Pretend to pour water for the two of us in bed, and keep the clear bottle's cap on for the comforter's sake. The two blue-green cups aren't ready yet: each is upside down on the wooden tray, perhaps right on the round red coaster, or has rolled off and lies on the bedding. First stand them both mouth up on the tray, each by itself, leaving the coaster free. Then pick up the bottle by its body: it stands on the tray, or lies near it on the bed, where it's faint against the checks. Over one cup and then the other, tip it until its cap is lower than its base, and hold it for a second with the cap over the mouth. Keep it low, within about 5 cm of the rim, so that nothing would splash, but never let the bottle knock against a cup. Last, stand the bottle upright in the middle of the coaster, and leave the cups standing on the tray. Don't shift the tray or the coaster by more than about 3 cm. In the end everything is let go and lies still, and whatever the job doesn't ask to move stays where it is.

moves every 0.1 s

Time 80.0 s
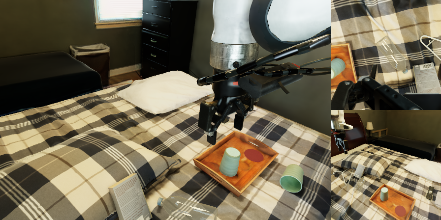C530 R540578347511599495418506442088e634480294

R503511511496493497500
R507522522492487495500
R511537541487478490500
R513548558484471486500
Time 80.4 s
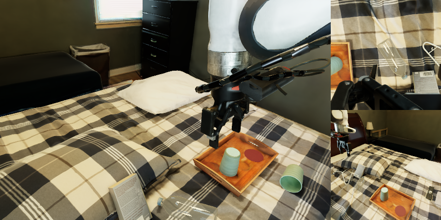C530 R543584352516598491427505431088e629481299

R511554568482468482500
R507558573482466480500
R503561573483466478500
R501562572485466477500
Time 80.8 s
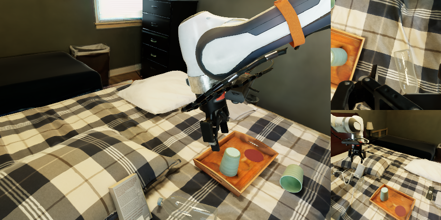C530 R548602371538591486455505411088e612488319

R501563569487467476500
R502564567489468476500
R506565565492469476500
R508566563494469476500
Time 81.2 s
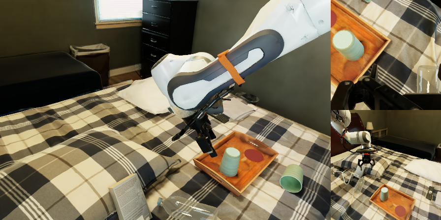C530 R551622389561579494488502401088e595504337

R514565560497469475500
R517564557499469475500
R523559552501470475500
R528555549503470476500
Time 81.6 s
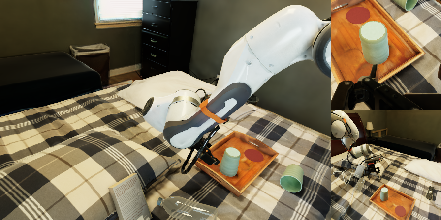C530 R559643404577562515519500402088e584521345

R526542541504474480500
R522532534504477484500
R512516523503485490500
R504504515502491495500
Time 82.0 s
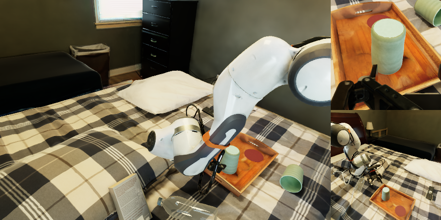C530 R567654412581549532537499407088e579531346

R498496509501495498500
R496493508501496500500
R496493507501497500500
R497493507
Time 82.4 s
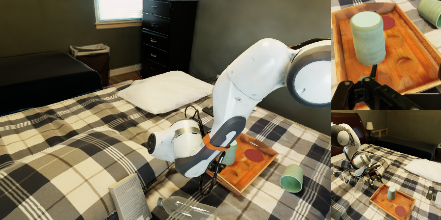C530 R567655413581548535540499408088e578532346

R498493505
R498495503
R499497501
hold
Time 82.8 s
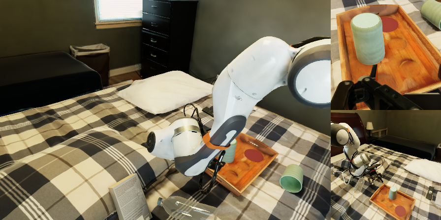C530 R566653414580547536541499409088e578531345

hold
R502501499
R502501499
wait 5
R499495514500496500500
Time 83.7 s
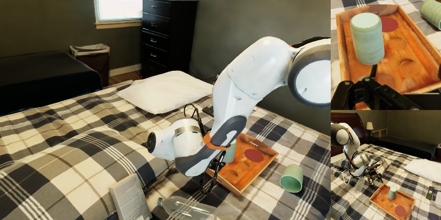C530 R566653414580547536542499409088e578531345

R498491527500492501500
R502490540500488501500
R506491547499486501500
R513498540499488501500
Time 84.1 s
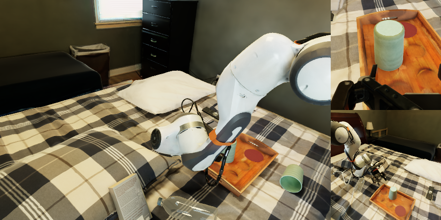C530 R566650426575547547553501415088e579529346

R517504531498491501500
R514506517498495500500
R508505507498497500500
R502502501
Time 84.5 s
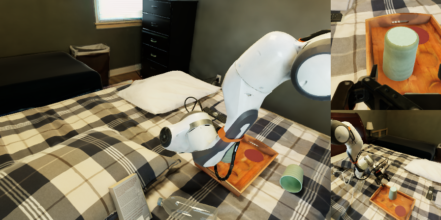C530 R570651432572547551558500418088e581528347

hold
hold
hold
hold
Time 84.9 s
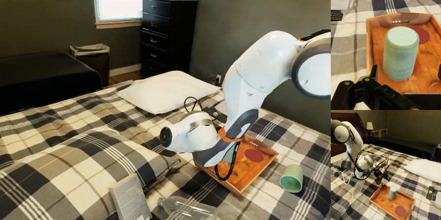C530 R570651432571548551558500419088e582528347

hold
hold
hold
hold
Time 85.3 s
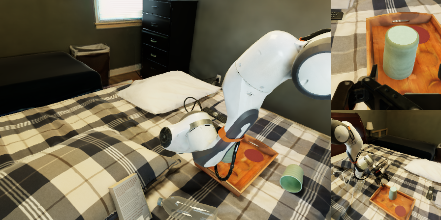C530 R569651432571548551559499419088e582528347

hold
hold
hold
hold
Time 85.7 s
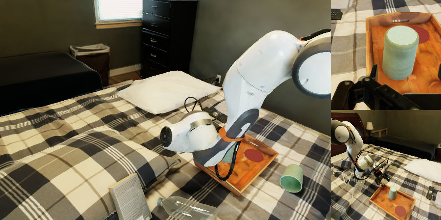C530 R570651432571548551558499419088e582528348

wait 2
R506505505
R513510509
R522517516
R529524521
R533528525
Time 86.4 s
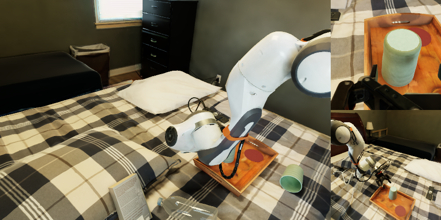C530 R575654436571549551559499419088e584529350

R535531527
R531529525
R526527523
R517521518
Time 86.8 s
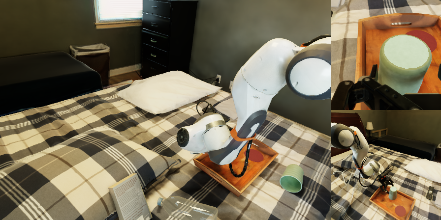C530 R585660441571549550559497419088e586532354

R510517515503500500500
R503513512504500501500
R498510509504500501500
R497508508504501501500
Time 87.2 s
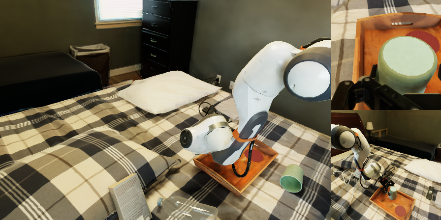C530 R588662443571549550559497419088e587533356

R497507508504501501500
R497507507503501501460
R498508507503501500460
R498508506503500500460
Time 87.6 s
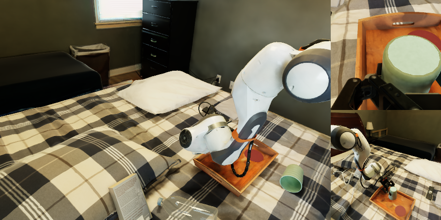C530 R588663444571549550558498419073e587534356

R499506504502500500460
R499500501501500500460
R499495500501500500460
R499480499500500500460
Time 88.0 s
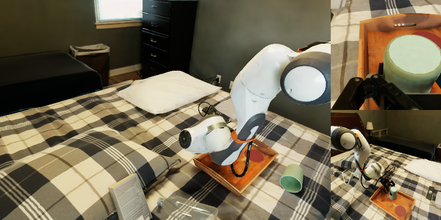C530 R588663445571548551558499419071e586535356

R499465499
R499454498
R501444496
R503453492
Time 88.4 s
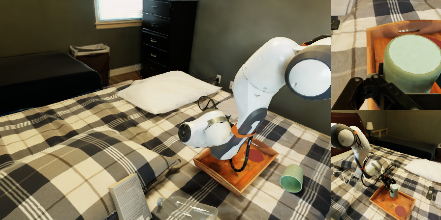C530 R586656448570548552559502419071e587531355

R506464489498500498490
R508476486497501498490
R509483486497501497490
R508485487497501497490
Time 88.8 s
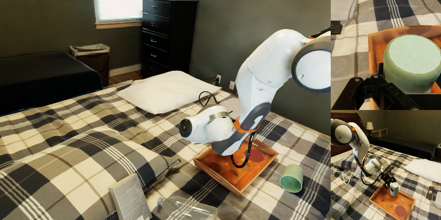C530 R586652448570548553559503419071e588527354

R507485488497501497490
R506485490498501498490
R504488492
R502492495
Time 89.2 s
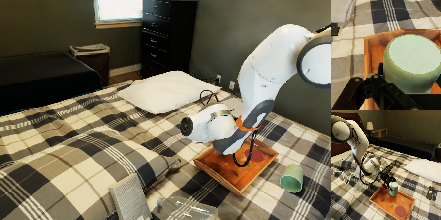C530 R587649446571548552558501419071e589525352

R501497497
hold
R500503501
R500503502
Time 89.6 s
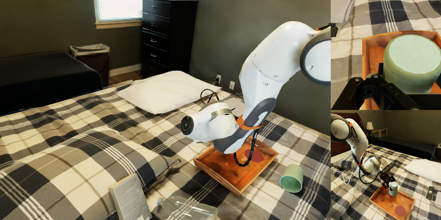C530 R588647444571548551558500419071e589523352

R499503502
R499503502
R499503502
R499503502
R499503502
R499503502
R499503503
R499502503
R499501503
R499500502
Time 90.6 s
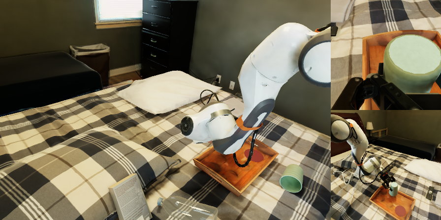C530 R588648445571548551558500419071e589524352

hold
hold
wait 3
R501488499495500507490
R501475498490500513490
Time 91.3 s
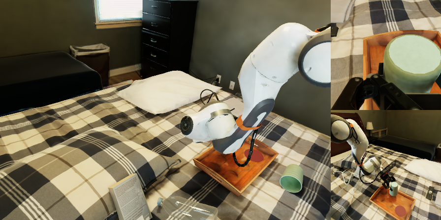C530 R587648445571549550558500418071e591522352

R502455496482499524490
R504436492477498532490
R508428486474497537490
R511427481474497539490
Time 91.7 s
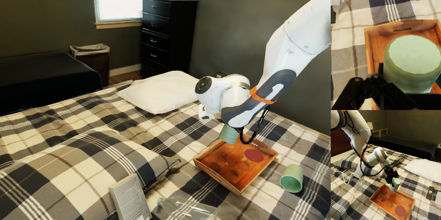C530 R588634447554577535555499417071e605508350

R511447475474496539490
R509467472475495538490
R507499473476495537490
R506523475477495537490
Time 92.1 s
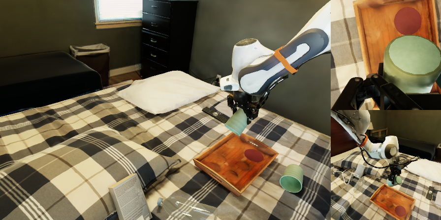C530 R592625441519598509556497417071e623497346

R505549480478496537490
R504566485479496537490
R501577492480497535490
R498581497482498533490
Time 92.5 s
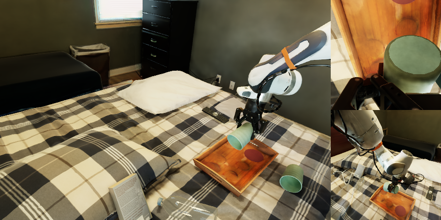C530 R596642434485598485558496418071e635505356

R494571504484498530490
R491559506486498527490
R489542508489498521490
R489530509492498517490
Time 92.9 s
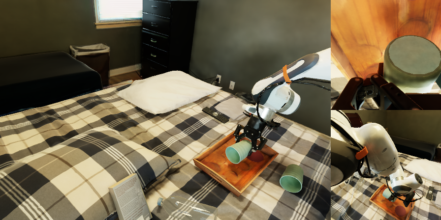C530 R596662433463588470558497419071e646522369

R489524509495498512490
R490521508498498509490
R491518507500498506490
R493516505500498504490
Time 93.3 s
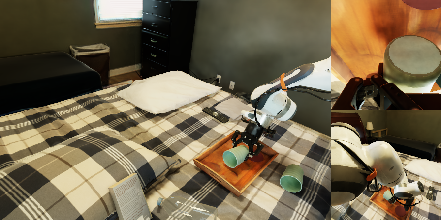C530 R595670434457584467558498419071e649532373

R495511504501498503490
R497508504501498503490
R497503504502498502490
R498500504502498502490
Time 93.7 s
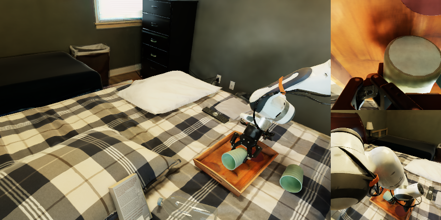C530 R594673434456583466558498419071e649535374

R498500504
R498500504
R498500504
R498500503
R499500503
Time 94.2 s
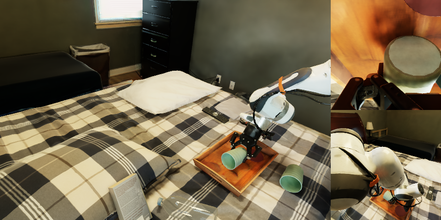C530 R594673434456583466559499419071e649535374

hold
hold
hold
hold
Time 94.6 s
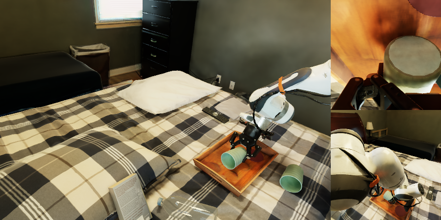C530 R594673435455583467560500420071e649535375

hold
R500499500500500500517
R501499500500500500517
R501499500500500499517
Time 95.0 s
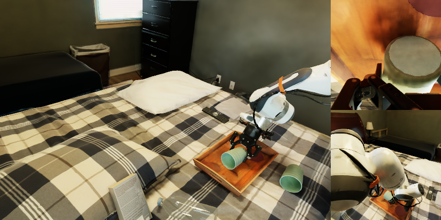C530 R594673435455583467560500420081e649536375

R500499500500500499511
R499500499503500495500
R498500498507500490500
R497501496512500482500
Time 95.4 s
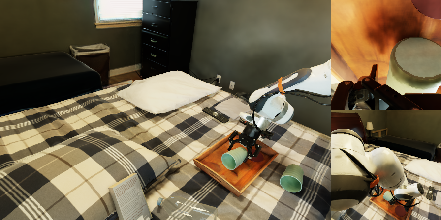C530 R593674436457585470559502419088e647535374

R497499491516500475500
R498495488518499471500
R500490487519499469500
R503487488520500469500
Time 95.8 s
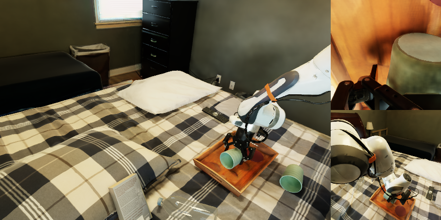C530 R590677435479597485561501421088e634528372

R505485489521501469500
R506485490521502470500
R505484491522502471500
R503484493522502474500
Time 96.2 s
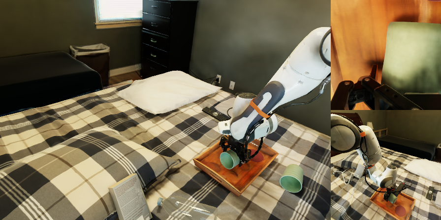C530 R589677433509600504562498422088e610522364

R502484495521501476500
R502485497518501480500
R502488499516502484500
R504492502513502489500
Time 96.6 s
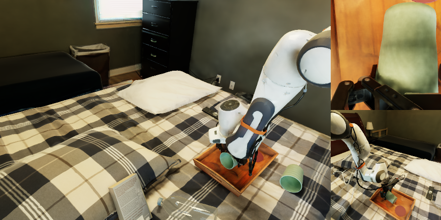C530 R588674431529594519562497422088e590523352

R506494504511502492500
R507495505508502496500
R506495505506502498500
R505494505504502500500
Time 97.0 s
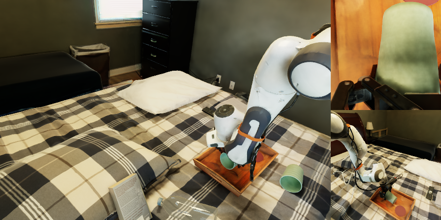C530 R589674431534591524562497422088e584525348

R504493504504501500500
R503493504504501501460
R501495502503501501460
R500497499502501500460
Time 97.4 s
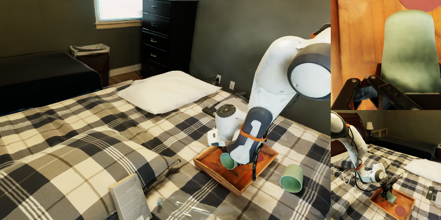C530 R589673432534590526561499421077e584525348

R500498497500501500460
R499492498500500500460
R500487499500500500460
R501472499
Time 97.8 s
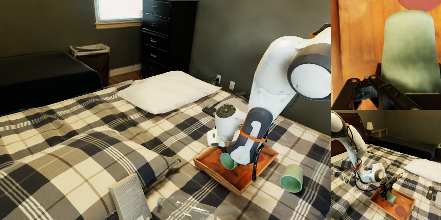C530 R589672432535590527561500421076e584524347

R500459499
R500451497
R501448495
R503461492497501499490
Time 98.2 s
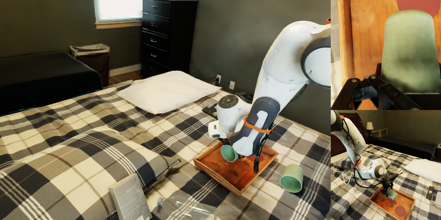C530 R588661434534590529561503421076e587517344

R504475491497500499490
R504487491496500499490
R505494493497499498490
R504496495497499498490
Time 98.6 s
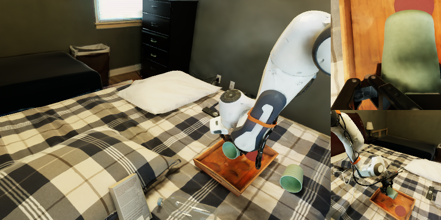C530 R589658433533590528560503420076e589513342

R503495496497499498490
R502495497497499499490
R500495498
R499497499
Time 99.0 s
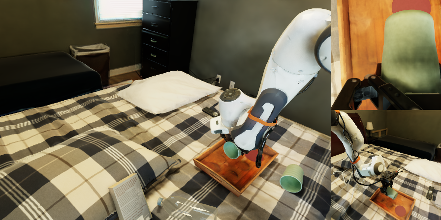C530 R590656432535590527561500421076e589512342

hold
R499501499
R500503499
R500502500
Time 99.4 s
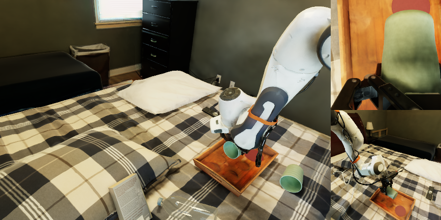C530 R589656431535590526562499421076e590512342

hold
hold
hold
hold
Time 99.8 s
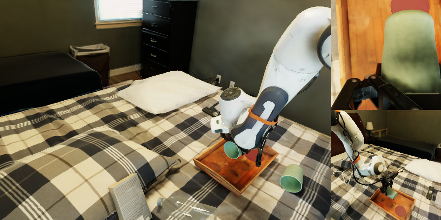C530 R590656431534590526561499421076e590511342

hold
hold
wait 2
R499495500496500506490
R498489499492499512490
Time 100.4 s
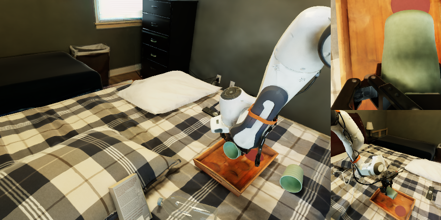C530 R589657431532592524561499421076e593510343

R497481496485499521490
R499473493481498527490
R500471488478498531490
R499471483477497533490
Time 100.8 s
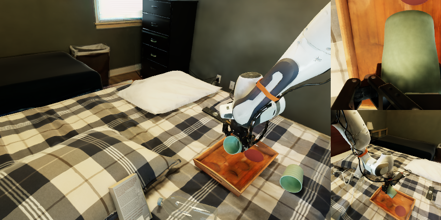C530 R587651430505600505562501421076e612504350

R496478476476497533490
R491487472475497532490
R488496473475497532490
R486503476475497532490
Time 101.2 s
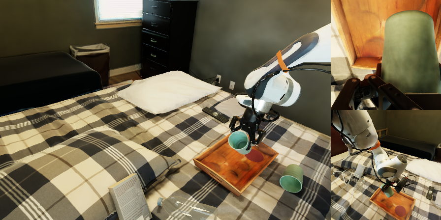C530 R586643422472594480563502422076e631502353

R485512481475498532490
R486519484474498532490
R487526489475499530490
R489529493476500528490
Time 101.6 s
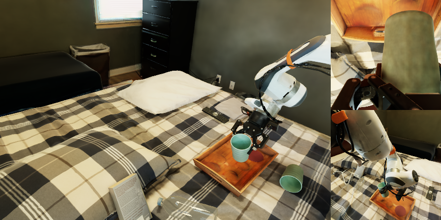C530 R584644415447574459564503423076e642510361

R490530498479500524490
R491529500482500520490
R492530502485500515490
R493530502488500511490
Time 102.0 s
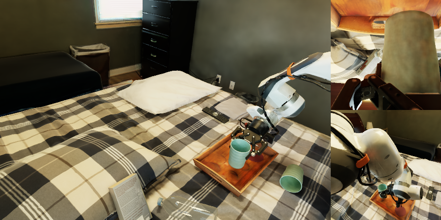C530 R583649415434555448564504423076e649525370

R494533501491500507490e513550520
R495535500494500504490e511545516
R498534498495499502490
R501534497496499500490
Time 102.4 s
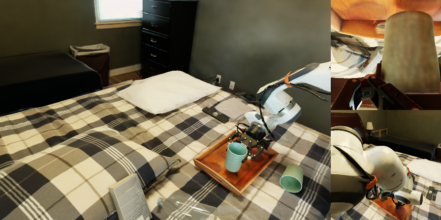C530 R581655416430549447562505422076e652534373

R503530496497498499490
R503527495497498498490
R503523495497498498490
R503520494497498498490
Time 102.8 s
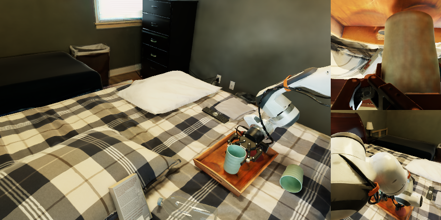C530 R581658416430548447562505422076e652537375

R503518494497498498490
R503517493497497497490
R503517492497497497490
R503517492497497497490e503513503
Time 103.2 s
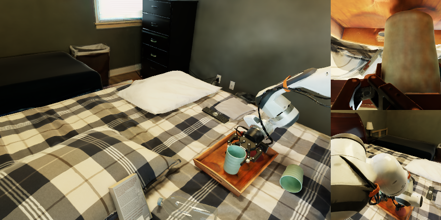C530 R581659416430548447563505422076e652538375

R502515493497498498490
R501510495497500498490
R500505499
hold
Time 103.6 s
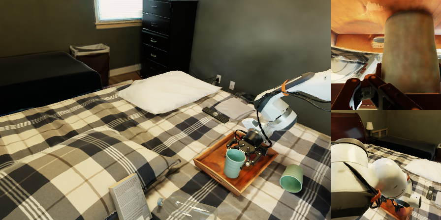C530 R581662414432547445564502423076e653541376

R502500501
R502500500
hold
hold
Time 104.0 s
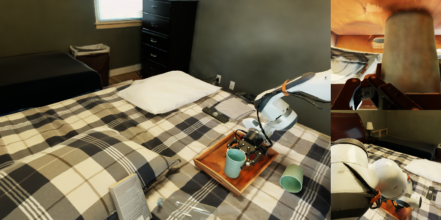C530 R581662415432548445564502423076e653541376

hold
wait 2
R500500499500500500514
R500500499500500500512
R500500499500500500512
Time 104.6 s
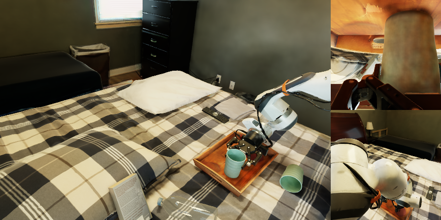C530 R582662415432548445564502423085e653541376

R500500500500500500506
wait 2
R505496504
R511492508
R521484517
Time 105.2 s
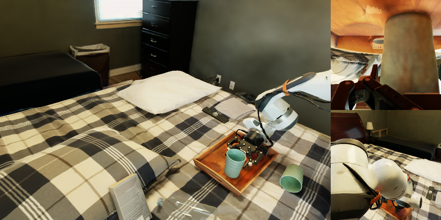C530 R583662416432548445563502423087e654541375

R530476524
R535471528501499499500
R537469529502499498500e512493495
R532472522507498491500e504474491
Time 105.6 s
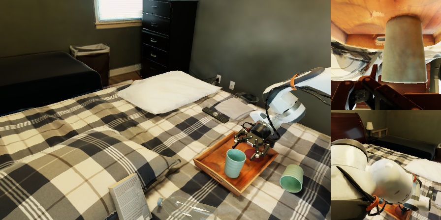C530 R592657424432550447563503422087e657539374

R525474516512497486500
R518475508518496478500
R514475501524496472500
R514472492527496467500
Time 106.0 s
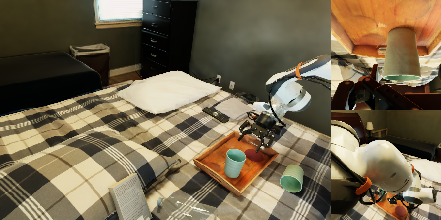C530 R598652430444570457564505424087e655527369

R517469485529496465500
R523468478530496464500
R530467474530497464500
R534467471530497465500
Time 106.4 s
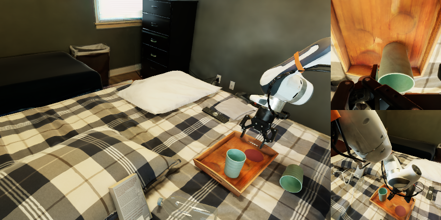C530 R602646428474594480569504428087e643505356

R536467469530498467500
R534469468529498470500
R532470467528499473500
R527475469524499478500
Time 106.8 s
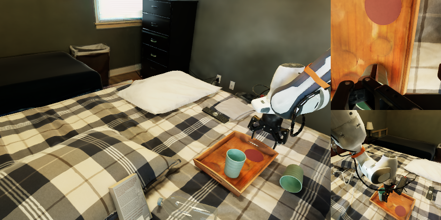C530 R612640421506599508573501432087e633492341

R523478471521500482500
R521483473519500485500
R520486476518500487500
R522493474518500488500
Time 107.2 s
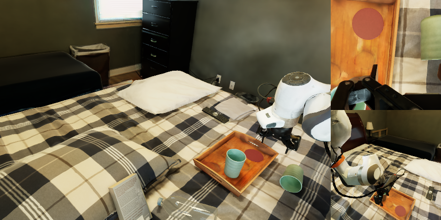C530 R620637413524593527575499434087e630488333

R524499472518500488500
R531512467517499487500
R536522464517499487500
R536534469513499490500
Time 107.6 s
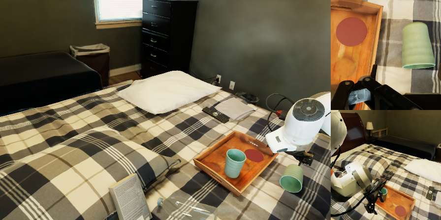C530 R629643402535584542577500436087e629488332

R535546474510498493500
R527547487505499496500
R521545496502499498500
R512531504
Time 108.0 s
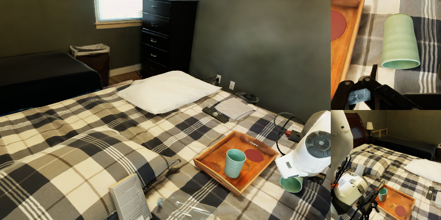C530 R637655394537580547579499438087e625493341

R506518510
R502508511
R501502511
R501499509
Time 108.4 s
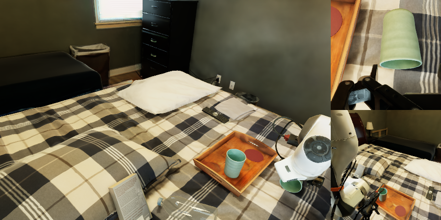C530 R638658395537581546579499438087e624496345

R502499508
R502499507
R501500504
R501501502
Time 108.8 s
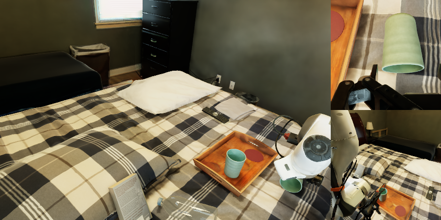C530 R639658397537580547578500438087e624496345

hold
hold
hold
hold
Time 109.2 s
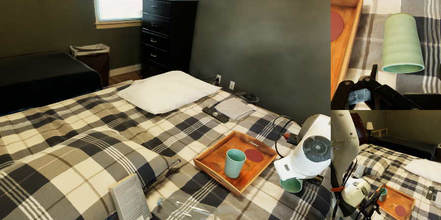C530 R639658397538580547578500438087e624496346

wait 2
R503508504
R507516509
R513528515
R517538520
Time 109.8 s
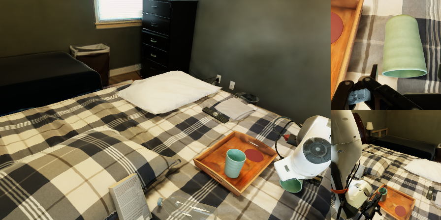C530 R641661400537579548579500438087e624499349

R517541521
R516542520
R511535516
R507527513
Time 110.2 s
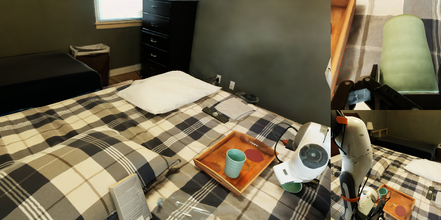C530 R646672405538579548578500438087e625508358

R503516508
R501508505
R500502503
R500501502
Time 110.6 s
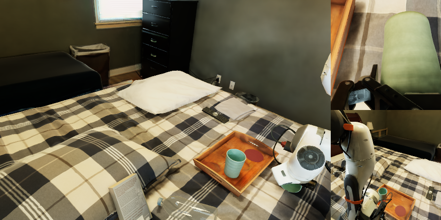C530 R646674406537580547579500438087e625511361

R501501501500500500460
R501502501500500500460
R502502500500500500460
R502502500500500500460
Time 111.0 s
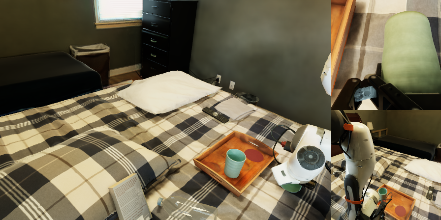C530 R646674406537580548579500438076e625511361

R501496500500500500460e496497497
R501490500500500500460e497493493
R501475500
R501461500
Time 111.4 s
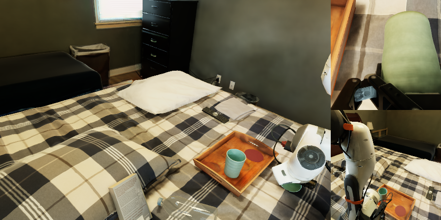C530 R646673407537579548578501438076e626510360

R500450499
R497442496
R495452493
R494464490
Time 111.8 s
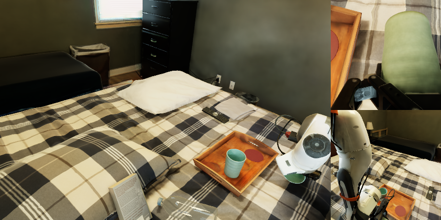C530 R648663410537579549578501438076e627503354

R494477488
R494486488
R495489489
R495490491
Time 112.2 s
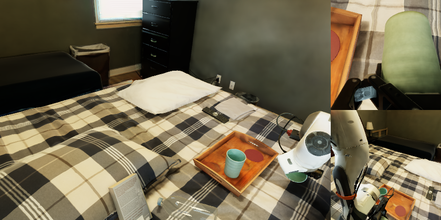C530 R647661408537579548578501438076e627501352

R495490494
R496491496
R499494498
R501497499
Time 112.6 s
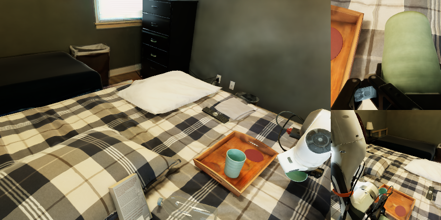C530 R646658407537580548579500438076e627499349

hold
R501502500
R500503501
R500503501
R500503501
R500503501
R500503501
R500503501
R500503501
R494489506
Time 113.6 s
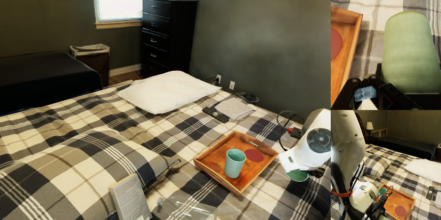C530 R646658406537580548579500438076e627498348

R487475511499501500490
R477461519496502503490
R469449525494502506490
R467449526492503510490
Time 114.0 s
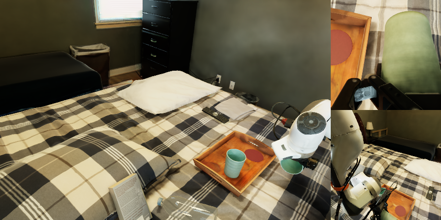C530 R640650411537584541576498435076e627495344

R470455524490504512490
R476466519489504512490
R480474514489504511490
R480480511489504511490
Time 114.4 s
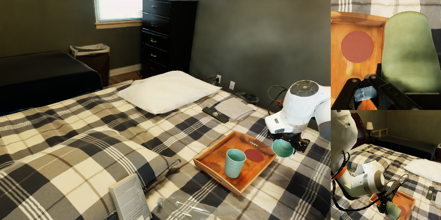C530 R631640419528591529572500430076e630491338

R479483509489504511490
R477484511488505512490
R476483514486505513490
R468483521483507516490
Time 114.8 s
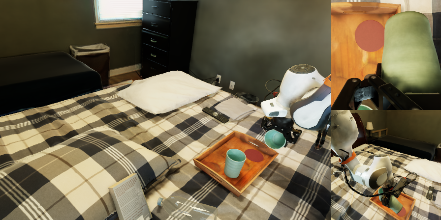C530 R623636424515597517567503425076e632490337

R459483527480508520490
R450489534478510524490
R444497540476511528490
R442511543476512531490
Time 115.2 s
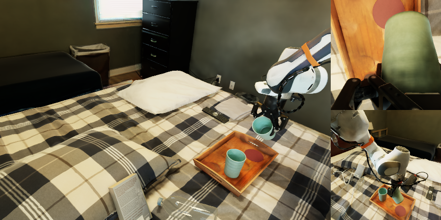C530 R609630433491600498557503418076e634494343

R443522544476512534490
R447533541477512535490
R451539538478512536490
R458542532481511535490
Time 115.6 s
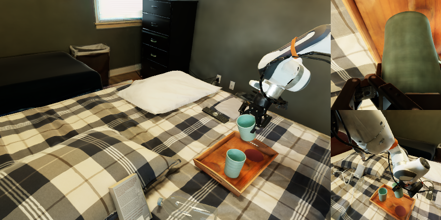C530 R596637444458589483543503410076e641508359

R464542527483511533490
R472537519486509529490e527570539
R477532514488507526490
R482526509491504521490
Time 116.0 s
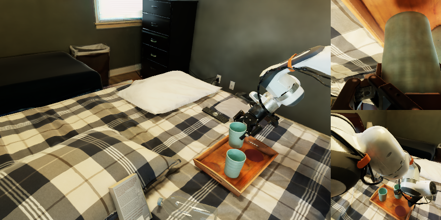C530 R590650449435573479532501405076e649526371

R485522506493503517490
R488520503495501512490
R489520501496500509490
R490517499497498506490
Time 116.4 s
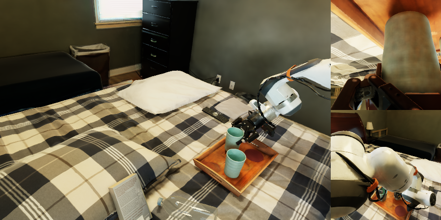C530 R589658451428566479529501404076e652537375

R490514498498498505490
R491509498498498504490
R492506497498498503490
R493503498498498503490
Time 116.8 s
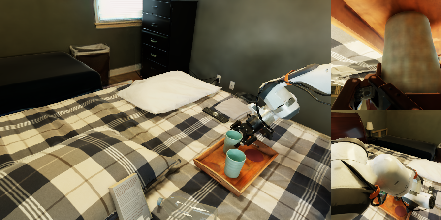C530 R588662451426564479528502404076e652541376

R493501497498498503490
R494501496498498503490
R494501496498497502490
R494501495498497502490
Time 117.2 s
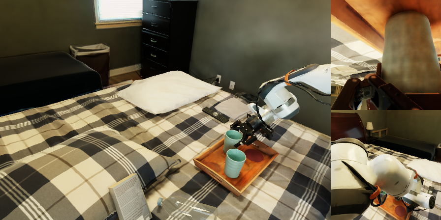C530 R588662451426564479528502404076e652541376

R494501495498497502490
R494501495498498502490
R496501496
R497501497
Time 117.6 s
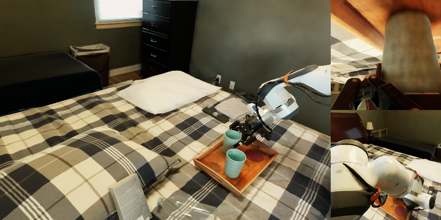C530 R587662451425562478530501404076e652542376

R499501497
R500501498
R501501498
R501501498
R501501498
R501501498
R501501498
R501501499
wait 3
R501501499500500499514
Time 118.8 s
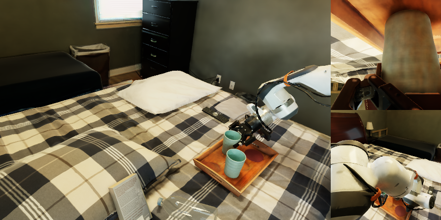C530 R586662450425562477530501405076e652543376

R502500499500500499512
R502500499500500499512
R501500500500500500507
R501498502
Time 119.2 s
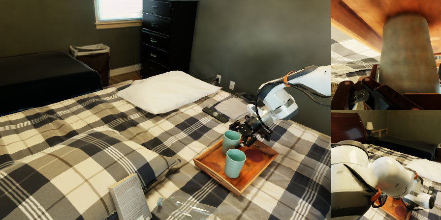C530 R587663450426562476531501405088e652543376

R500497502
R506492504
R512487506
R525476510
R535466512
R541459513500501499500
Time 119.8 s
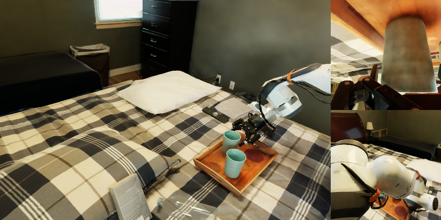C530 R592659452426563477530501405088e653541375

R542456513
R522458508501504492500
R502460504503507486500
R468464492504510478500
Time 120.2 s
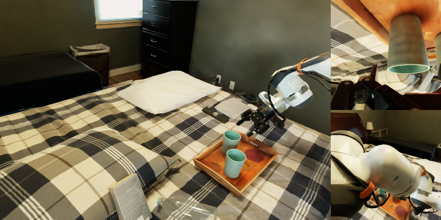C530 R599648458429568482525501403088e653533372

R443467481505512473500
R426472466505513471500
R421476455505512472500
R429482445504512474500
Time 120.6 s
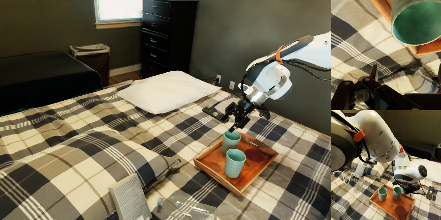C530 R574641452447584492514500401088e637516366

R438486442503512476500
R447491439503512478500
R450494438502512479500
R453498435502511479500
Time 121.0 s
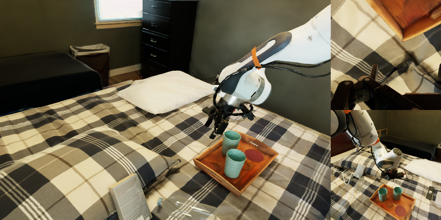C530 R553640434466594497504498400088e618507355

R454500433502511480500
R457503430502511481500
R460506428502512481500
R466510425501512481500
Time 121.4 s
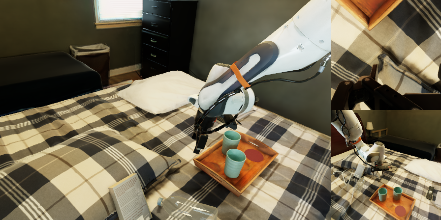C530 R536643412486599499495499400088e602503343

R470513424501512481500
R478517421499512480500
R483520420498512479500
R492526425496513477500
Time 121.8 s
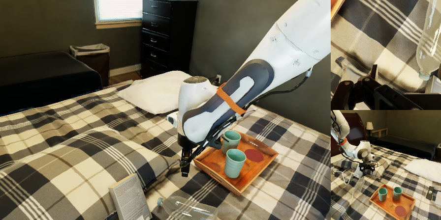C530 R527647386506600498484499401088e591504332

R497532430495514476500e465522484
R503533449495513477500e467528494
R505532465496512479500
R504524484497509486500
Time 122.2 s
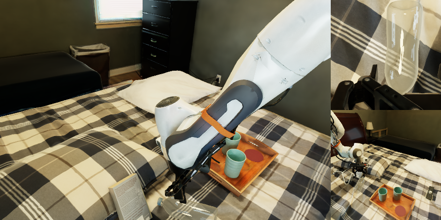C530 R528655368527596491472499404088e582508327

R501515496498505492500
R500508502499503496500
R499502502499502497500
hold
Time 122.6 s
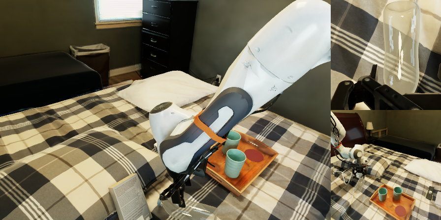C530 R528658367531595490469500405088e580512327

hold
R500502500
R500503500
R501503500
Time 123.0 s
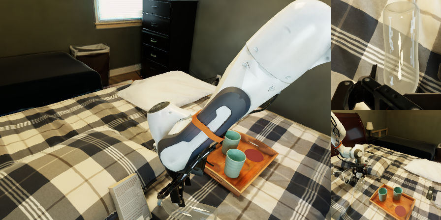C530 R528658367532594489468500405088e579512328

hold
hold
hold
R499499499
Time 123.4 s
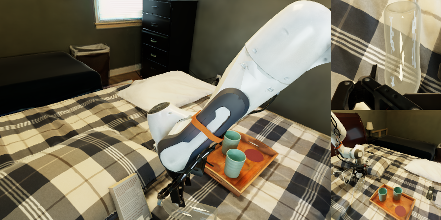C530 R528658368532594489468500405088e579513328

R499499498
hold
hold
hold
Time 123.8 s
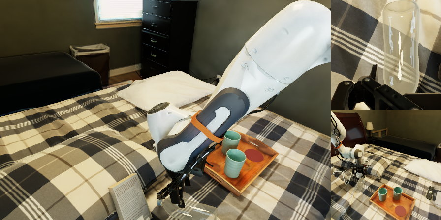C530 R528659367532594489468500405088e579513328

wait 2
R504509499
R507518497501499501500
R512532496
R515545495
R515549495
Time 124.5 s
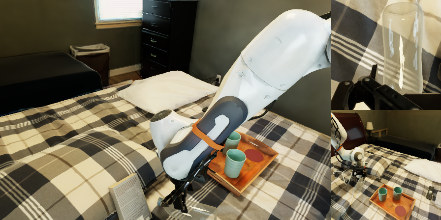C530 R531665366533594489469500405088e577516329

R513548496
R509537498
R505527499
R501516501501500503500
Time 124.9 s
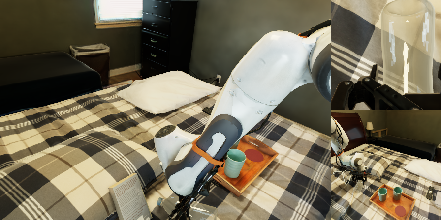C530 R535676364534593489469500405088e574521331

R499508502501500503500
R498504502501500503500
R498503502501500503500
R498503502501500503460
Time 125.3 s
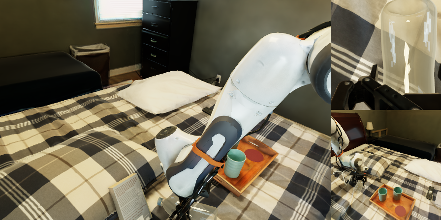C530 R535677365533594489469500405087e574522331

R498504502501500503460
R499504501501500502460
R501503500500500501460
R501497499500500501460
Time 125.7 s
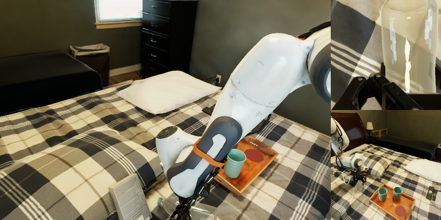C530 R534677365532594490469500405066e574522331

R501491499500500500460
R501476499500500500460
R501461499
R502450499
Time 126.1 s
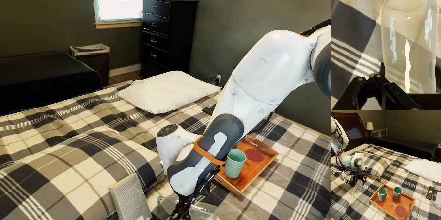C530 R533674366530595490468500405066e576520331

R504444498
R507454497
R508467497
R510480497
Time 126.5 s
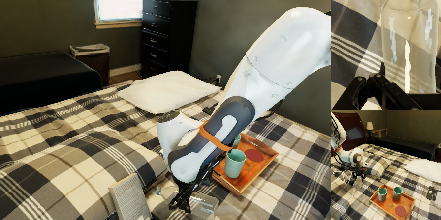C530 R532664366529595490468500405066e580513329

R510488497499499497490
R509491498499499497490
R507491499
R505490500
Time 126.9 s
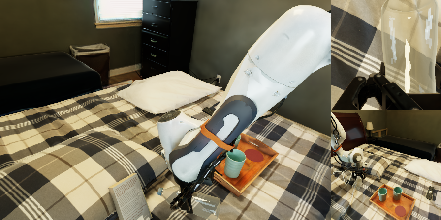C530 R534663365530595489468500405066e580512329

R503491500
R502494500
R501498499
hold
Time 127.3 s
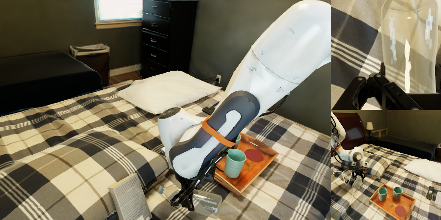C530 R535661365531594489468500405066e581511328

R500502499
R499502500
R499502501
R499502502
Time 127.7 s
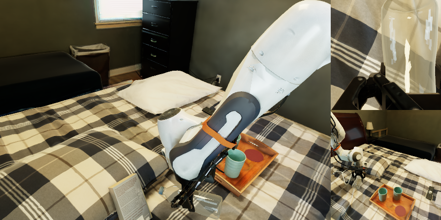C530 R535661365532594490469500405066e581510328

R499502502
R498502501
R498502501
R498502501
R508491507500497501490
R518481514500494501490
R537470526501492502490
R553460534500491503490
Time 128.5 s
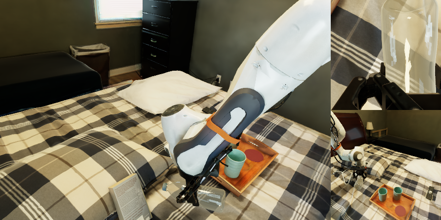C530 R540658370533594492475501403066e584508328

R565458540500492503490
R571460542500493504490
R574465542500493504490
R573470540500493505490
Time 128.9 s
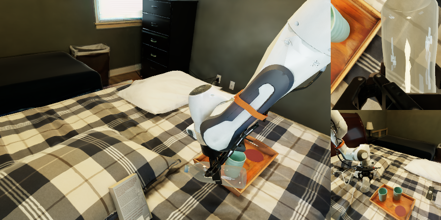C530 R561647385533594494482500402066e595499329

R572475539500493505490
R571478540500493505490
R570480541501493504490
R569482543501492504490
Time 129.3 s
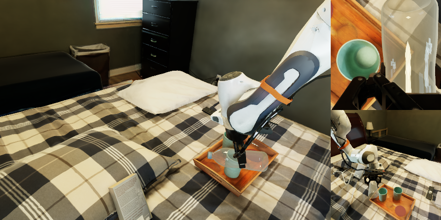C530 R584641399532595496489499401066e606494331

R568486543501492504490
R568489544501491504490
R563496541501490504490
R557502539501490504490
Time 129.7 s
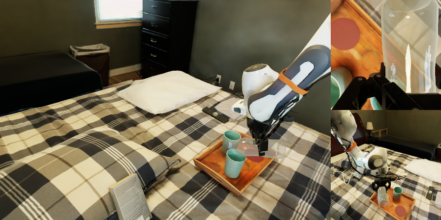C530 R605638412530595498497499400066e613493335

R541505529501491499490
R527507522501492494490
R510503514502494486490e489509510
R499498510502496481490e479511507
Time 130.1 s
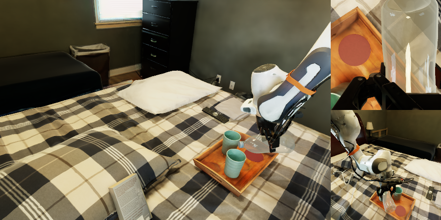C530 R616638417537593501506499400066e614494337

R494492507503499476490
R491488506503501474490
R492487507504501475490
R495489509504501477490
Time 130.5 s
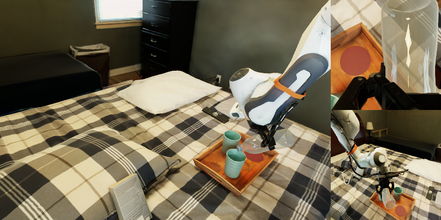C530 R613634417558582503508498400066e607496337

R499494509503502485490
R501498509503502491490
R503501508503502495490
R504500507502502497490
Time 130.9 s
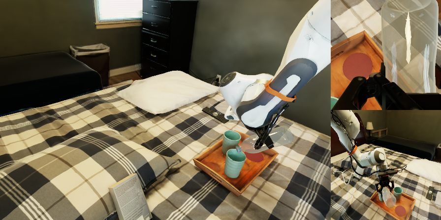C530 R613633418565576504508499400066e603499337

R502500505502502498490
R500500504502502498490
R499501503
R499501502
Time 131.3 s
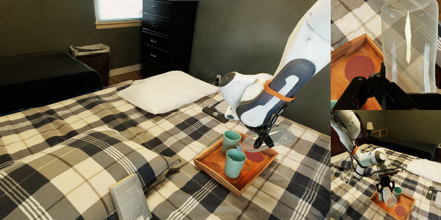C530 R614633419566575504507500400066e603499337

R499502501
R499501500
hold
hold
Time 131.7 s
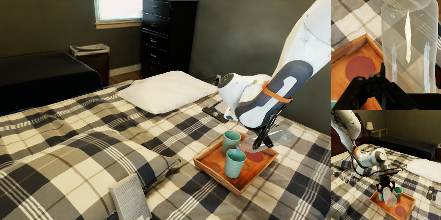C530 R614634419567574504506500400066e602500338

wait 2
R500503499499500507490
R500507499499500513490
R501513499498500522490
R502518497497500531490
R503514497496501536490
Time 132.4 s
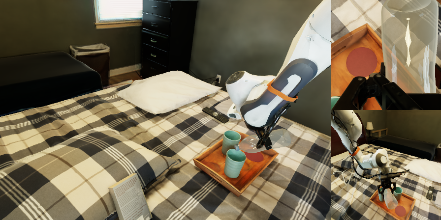C530 R614638421554584503506500400066e606499339

R502507498497501539490
R501492512498502537490
R500479527500503535490
R502477548502504526490
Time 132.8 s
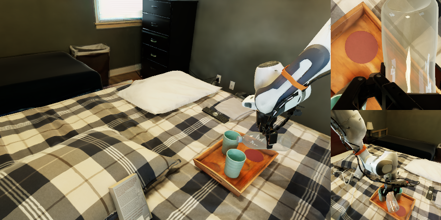C530 R616639425524597498501497400066e617496342

R504480565503504517490
R506496569503504504490
R506513565500504494490
R502523549499504486490
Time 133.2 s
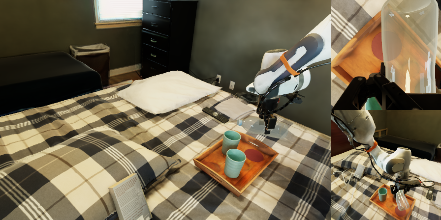C530 R618634442519598499496500400066e619499347

R503526537499504480490
R502514525499502475490
R501500517500501473490
R500489514500501473490
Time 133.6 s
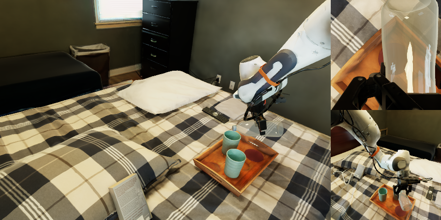C530 R618639447542591496495498400066e609509354

R500482512501501473490
R502483511501501476490
R504486510501500478490
R505493509501500486490
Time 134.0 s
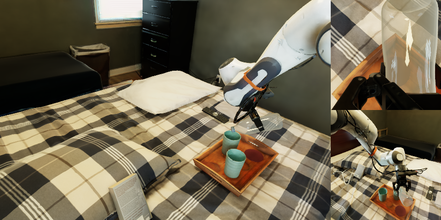C530 R617634447562578496494499400066e600514353

R506498509501500492490
R507500508501500496490
R507499507
R506499505
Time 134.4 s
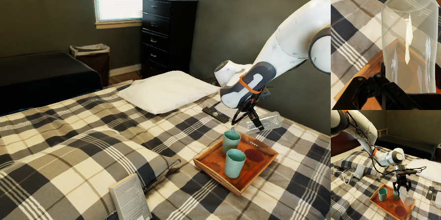C530 R618634449566575497494500400066e598517354

R504499504
R503500503
R501500502
hold
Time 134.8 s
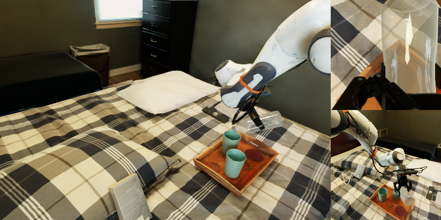C530 R619633450566575497494501400066e598517354

hold
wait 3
R500504499500500506490
R501508499500500513490
R502514499501500522490
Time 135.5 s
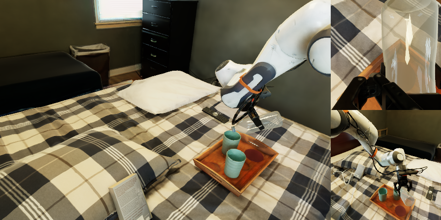C530 R618635450564577497494501400066e599517355

R503519498501500530490
R501513495501499536490
R497505492501499539490
R485480488502497540490
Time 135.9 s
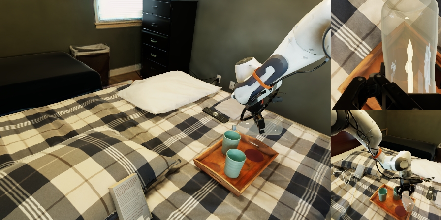C530 R620641452539592497494499400066e609512356

R474459485503496541490
R459438480503495541490
R449426476504494542490
R447429474504494543490
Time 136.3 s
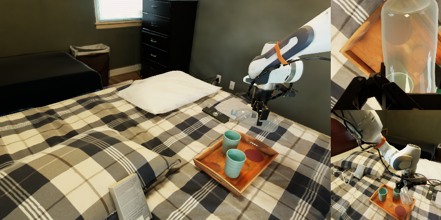C530 R610628450500600498497498400066e622501350

R450437471504493543490
R465460473503493542490
R478479477502494542490
R498505485501494542490
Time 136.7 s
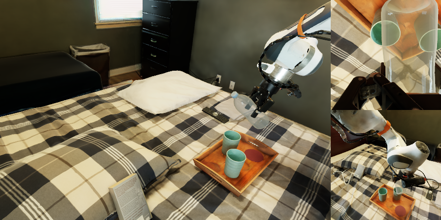C530 R597616443458591497504498400066e632495345

R513524493501495542490
R529542503501496541490
R538555512500496540490
R539559519500497538490
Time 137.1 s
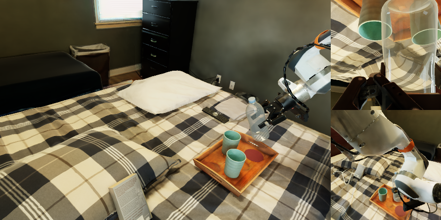C530 R606627439427567491510497401066e643504355

R536558525500497536490
R527549526500498531490
R519540526501499527490
R510529524502500521490e539573523
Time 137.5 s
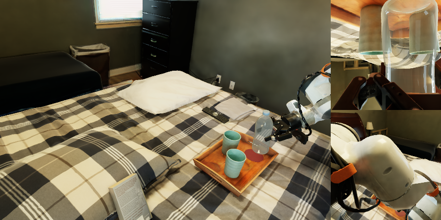C530 R616642441412545486514497401066e657526369

R505522522502500517490e530561514
R502518519503500511490
R502518514503500507490
R502517511503500504490
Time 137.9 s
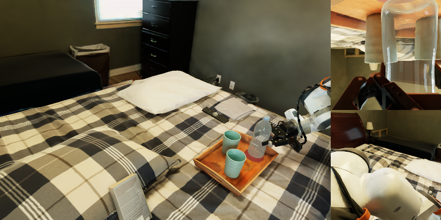C530 R617652445407534487514498401066e663541373

R502514508503500503490
R502510507503500502490
R503506506503500502490
R503501505503500502490
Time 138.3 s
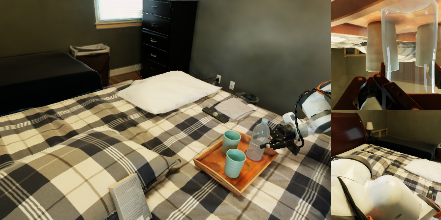C530 R617655445406533486514498401066e663546374

R503500505503500501490
R503500505
R503500505e510504497
R503500505e510504497
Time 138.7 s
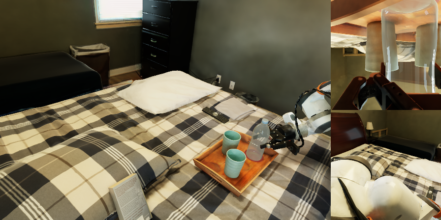C530 R617655445407533485515498401066e663547374

R503499506
R504500506
R503500505
R501500503
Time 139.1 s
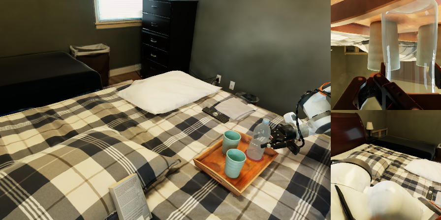C530 R618655446406532487514500401066e666548373

hold
R498500500
R498500499
hold
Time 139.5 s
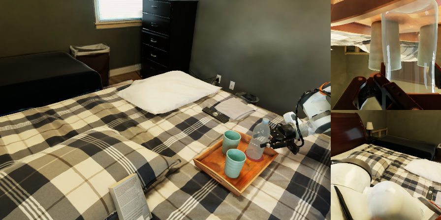C530 R617655447406532487514501401066e666548373

hold
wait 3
R500500499499500500522
R501500499499500500522
R501500499499500500522
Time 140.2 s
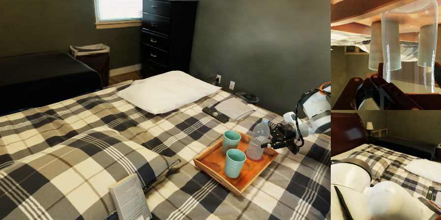C530 R617655447406532487514501401077e666548373

R500500499499500500516
R500500499499500500506
hold
R507498500
R514495500
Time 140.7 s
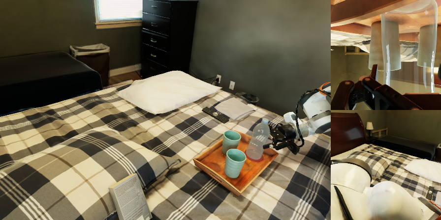C530 R618656447406532487514501401087e666548373

R528489503
R539481505
R549467507
R555456508
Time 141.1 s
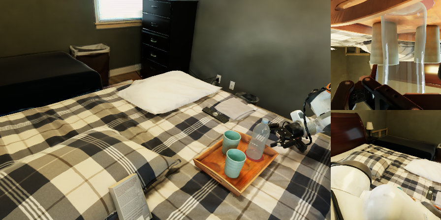C530 R628652448406533488514501401087e669547372

R550450507
R543447506
R526461503
R512476501
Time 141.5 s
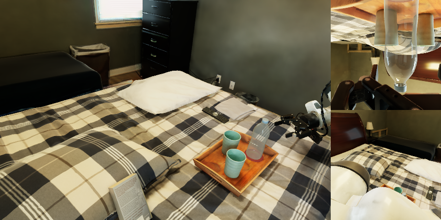C530 R641639450406532489513502401087e674544369

R502489498
R498495497
R498496497
R498496498
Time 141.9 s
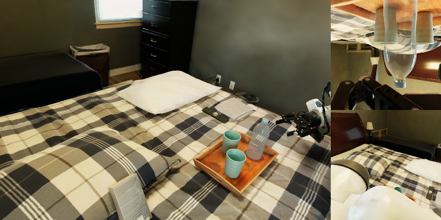C530 R641638450406532488513501401087e674543369

R499496499
R500497500
R500498500
R501498501
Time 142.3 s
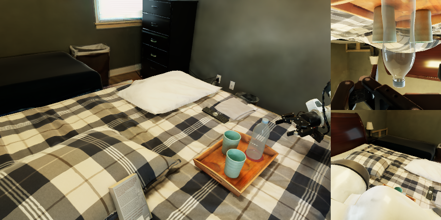C530 R641638449406532487514500401087e674543369

R501499501
hold
hold
hold
hold
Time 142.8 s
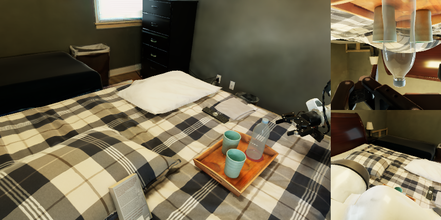C530 R641637450406532487514500401087e674543369

hold
hold
hold
hold
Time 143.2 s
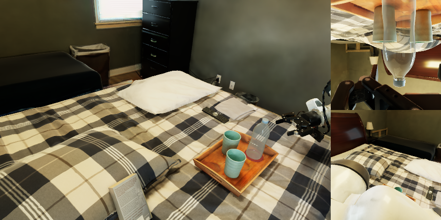C530 R641637450406532487514500401087e674543369

hold
hold
hold
hold
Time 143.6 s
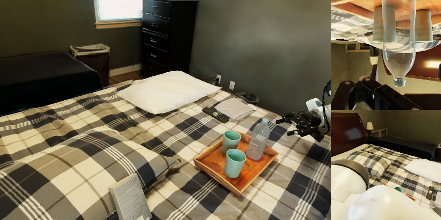C530 R641637450406532487514500401087e674543369

done
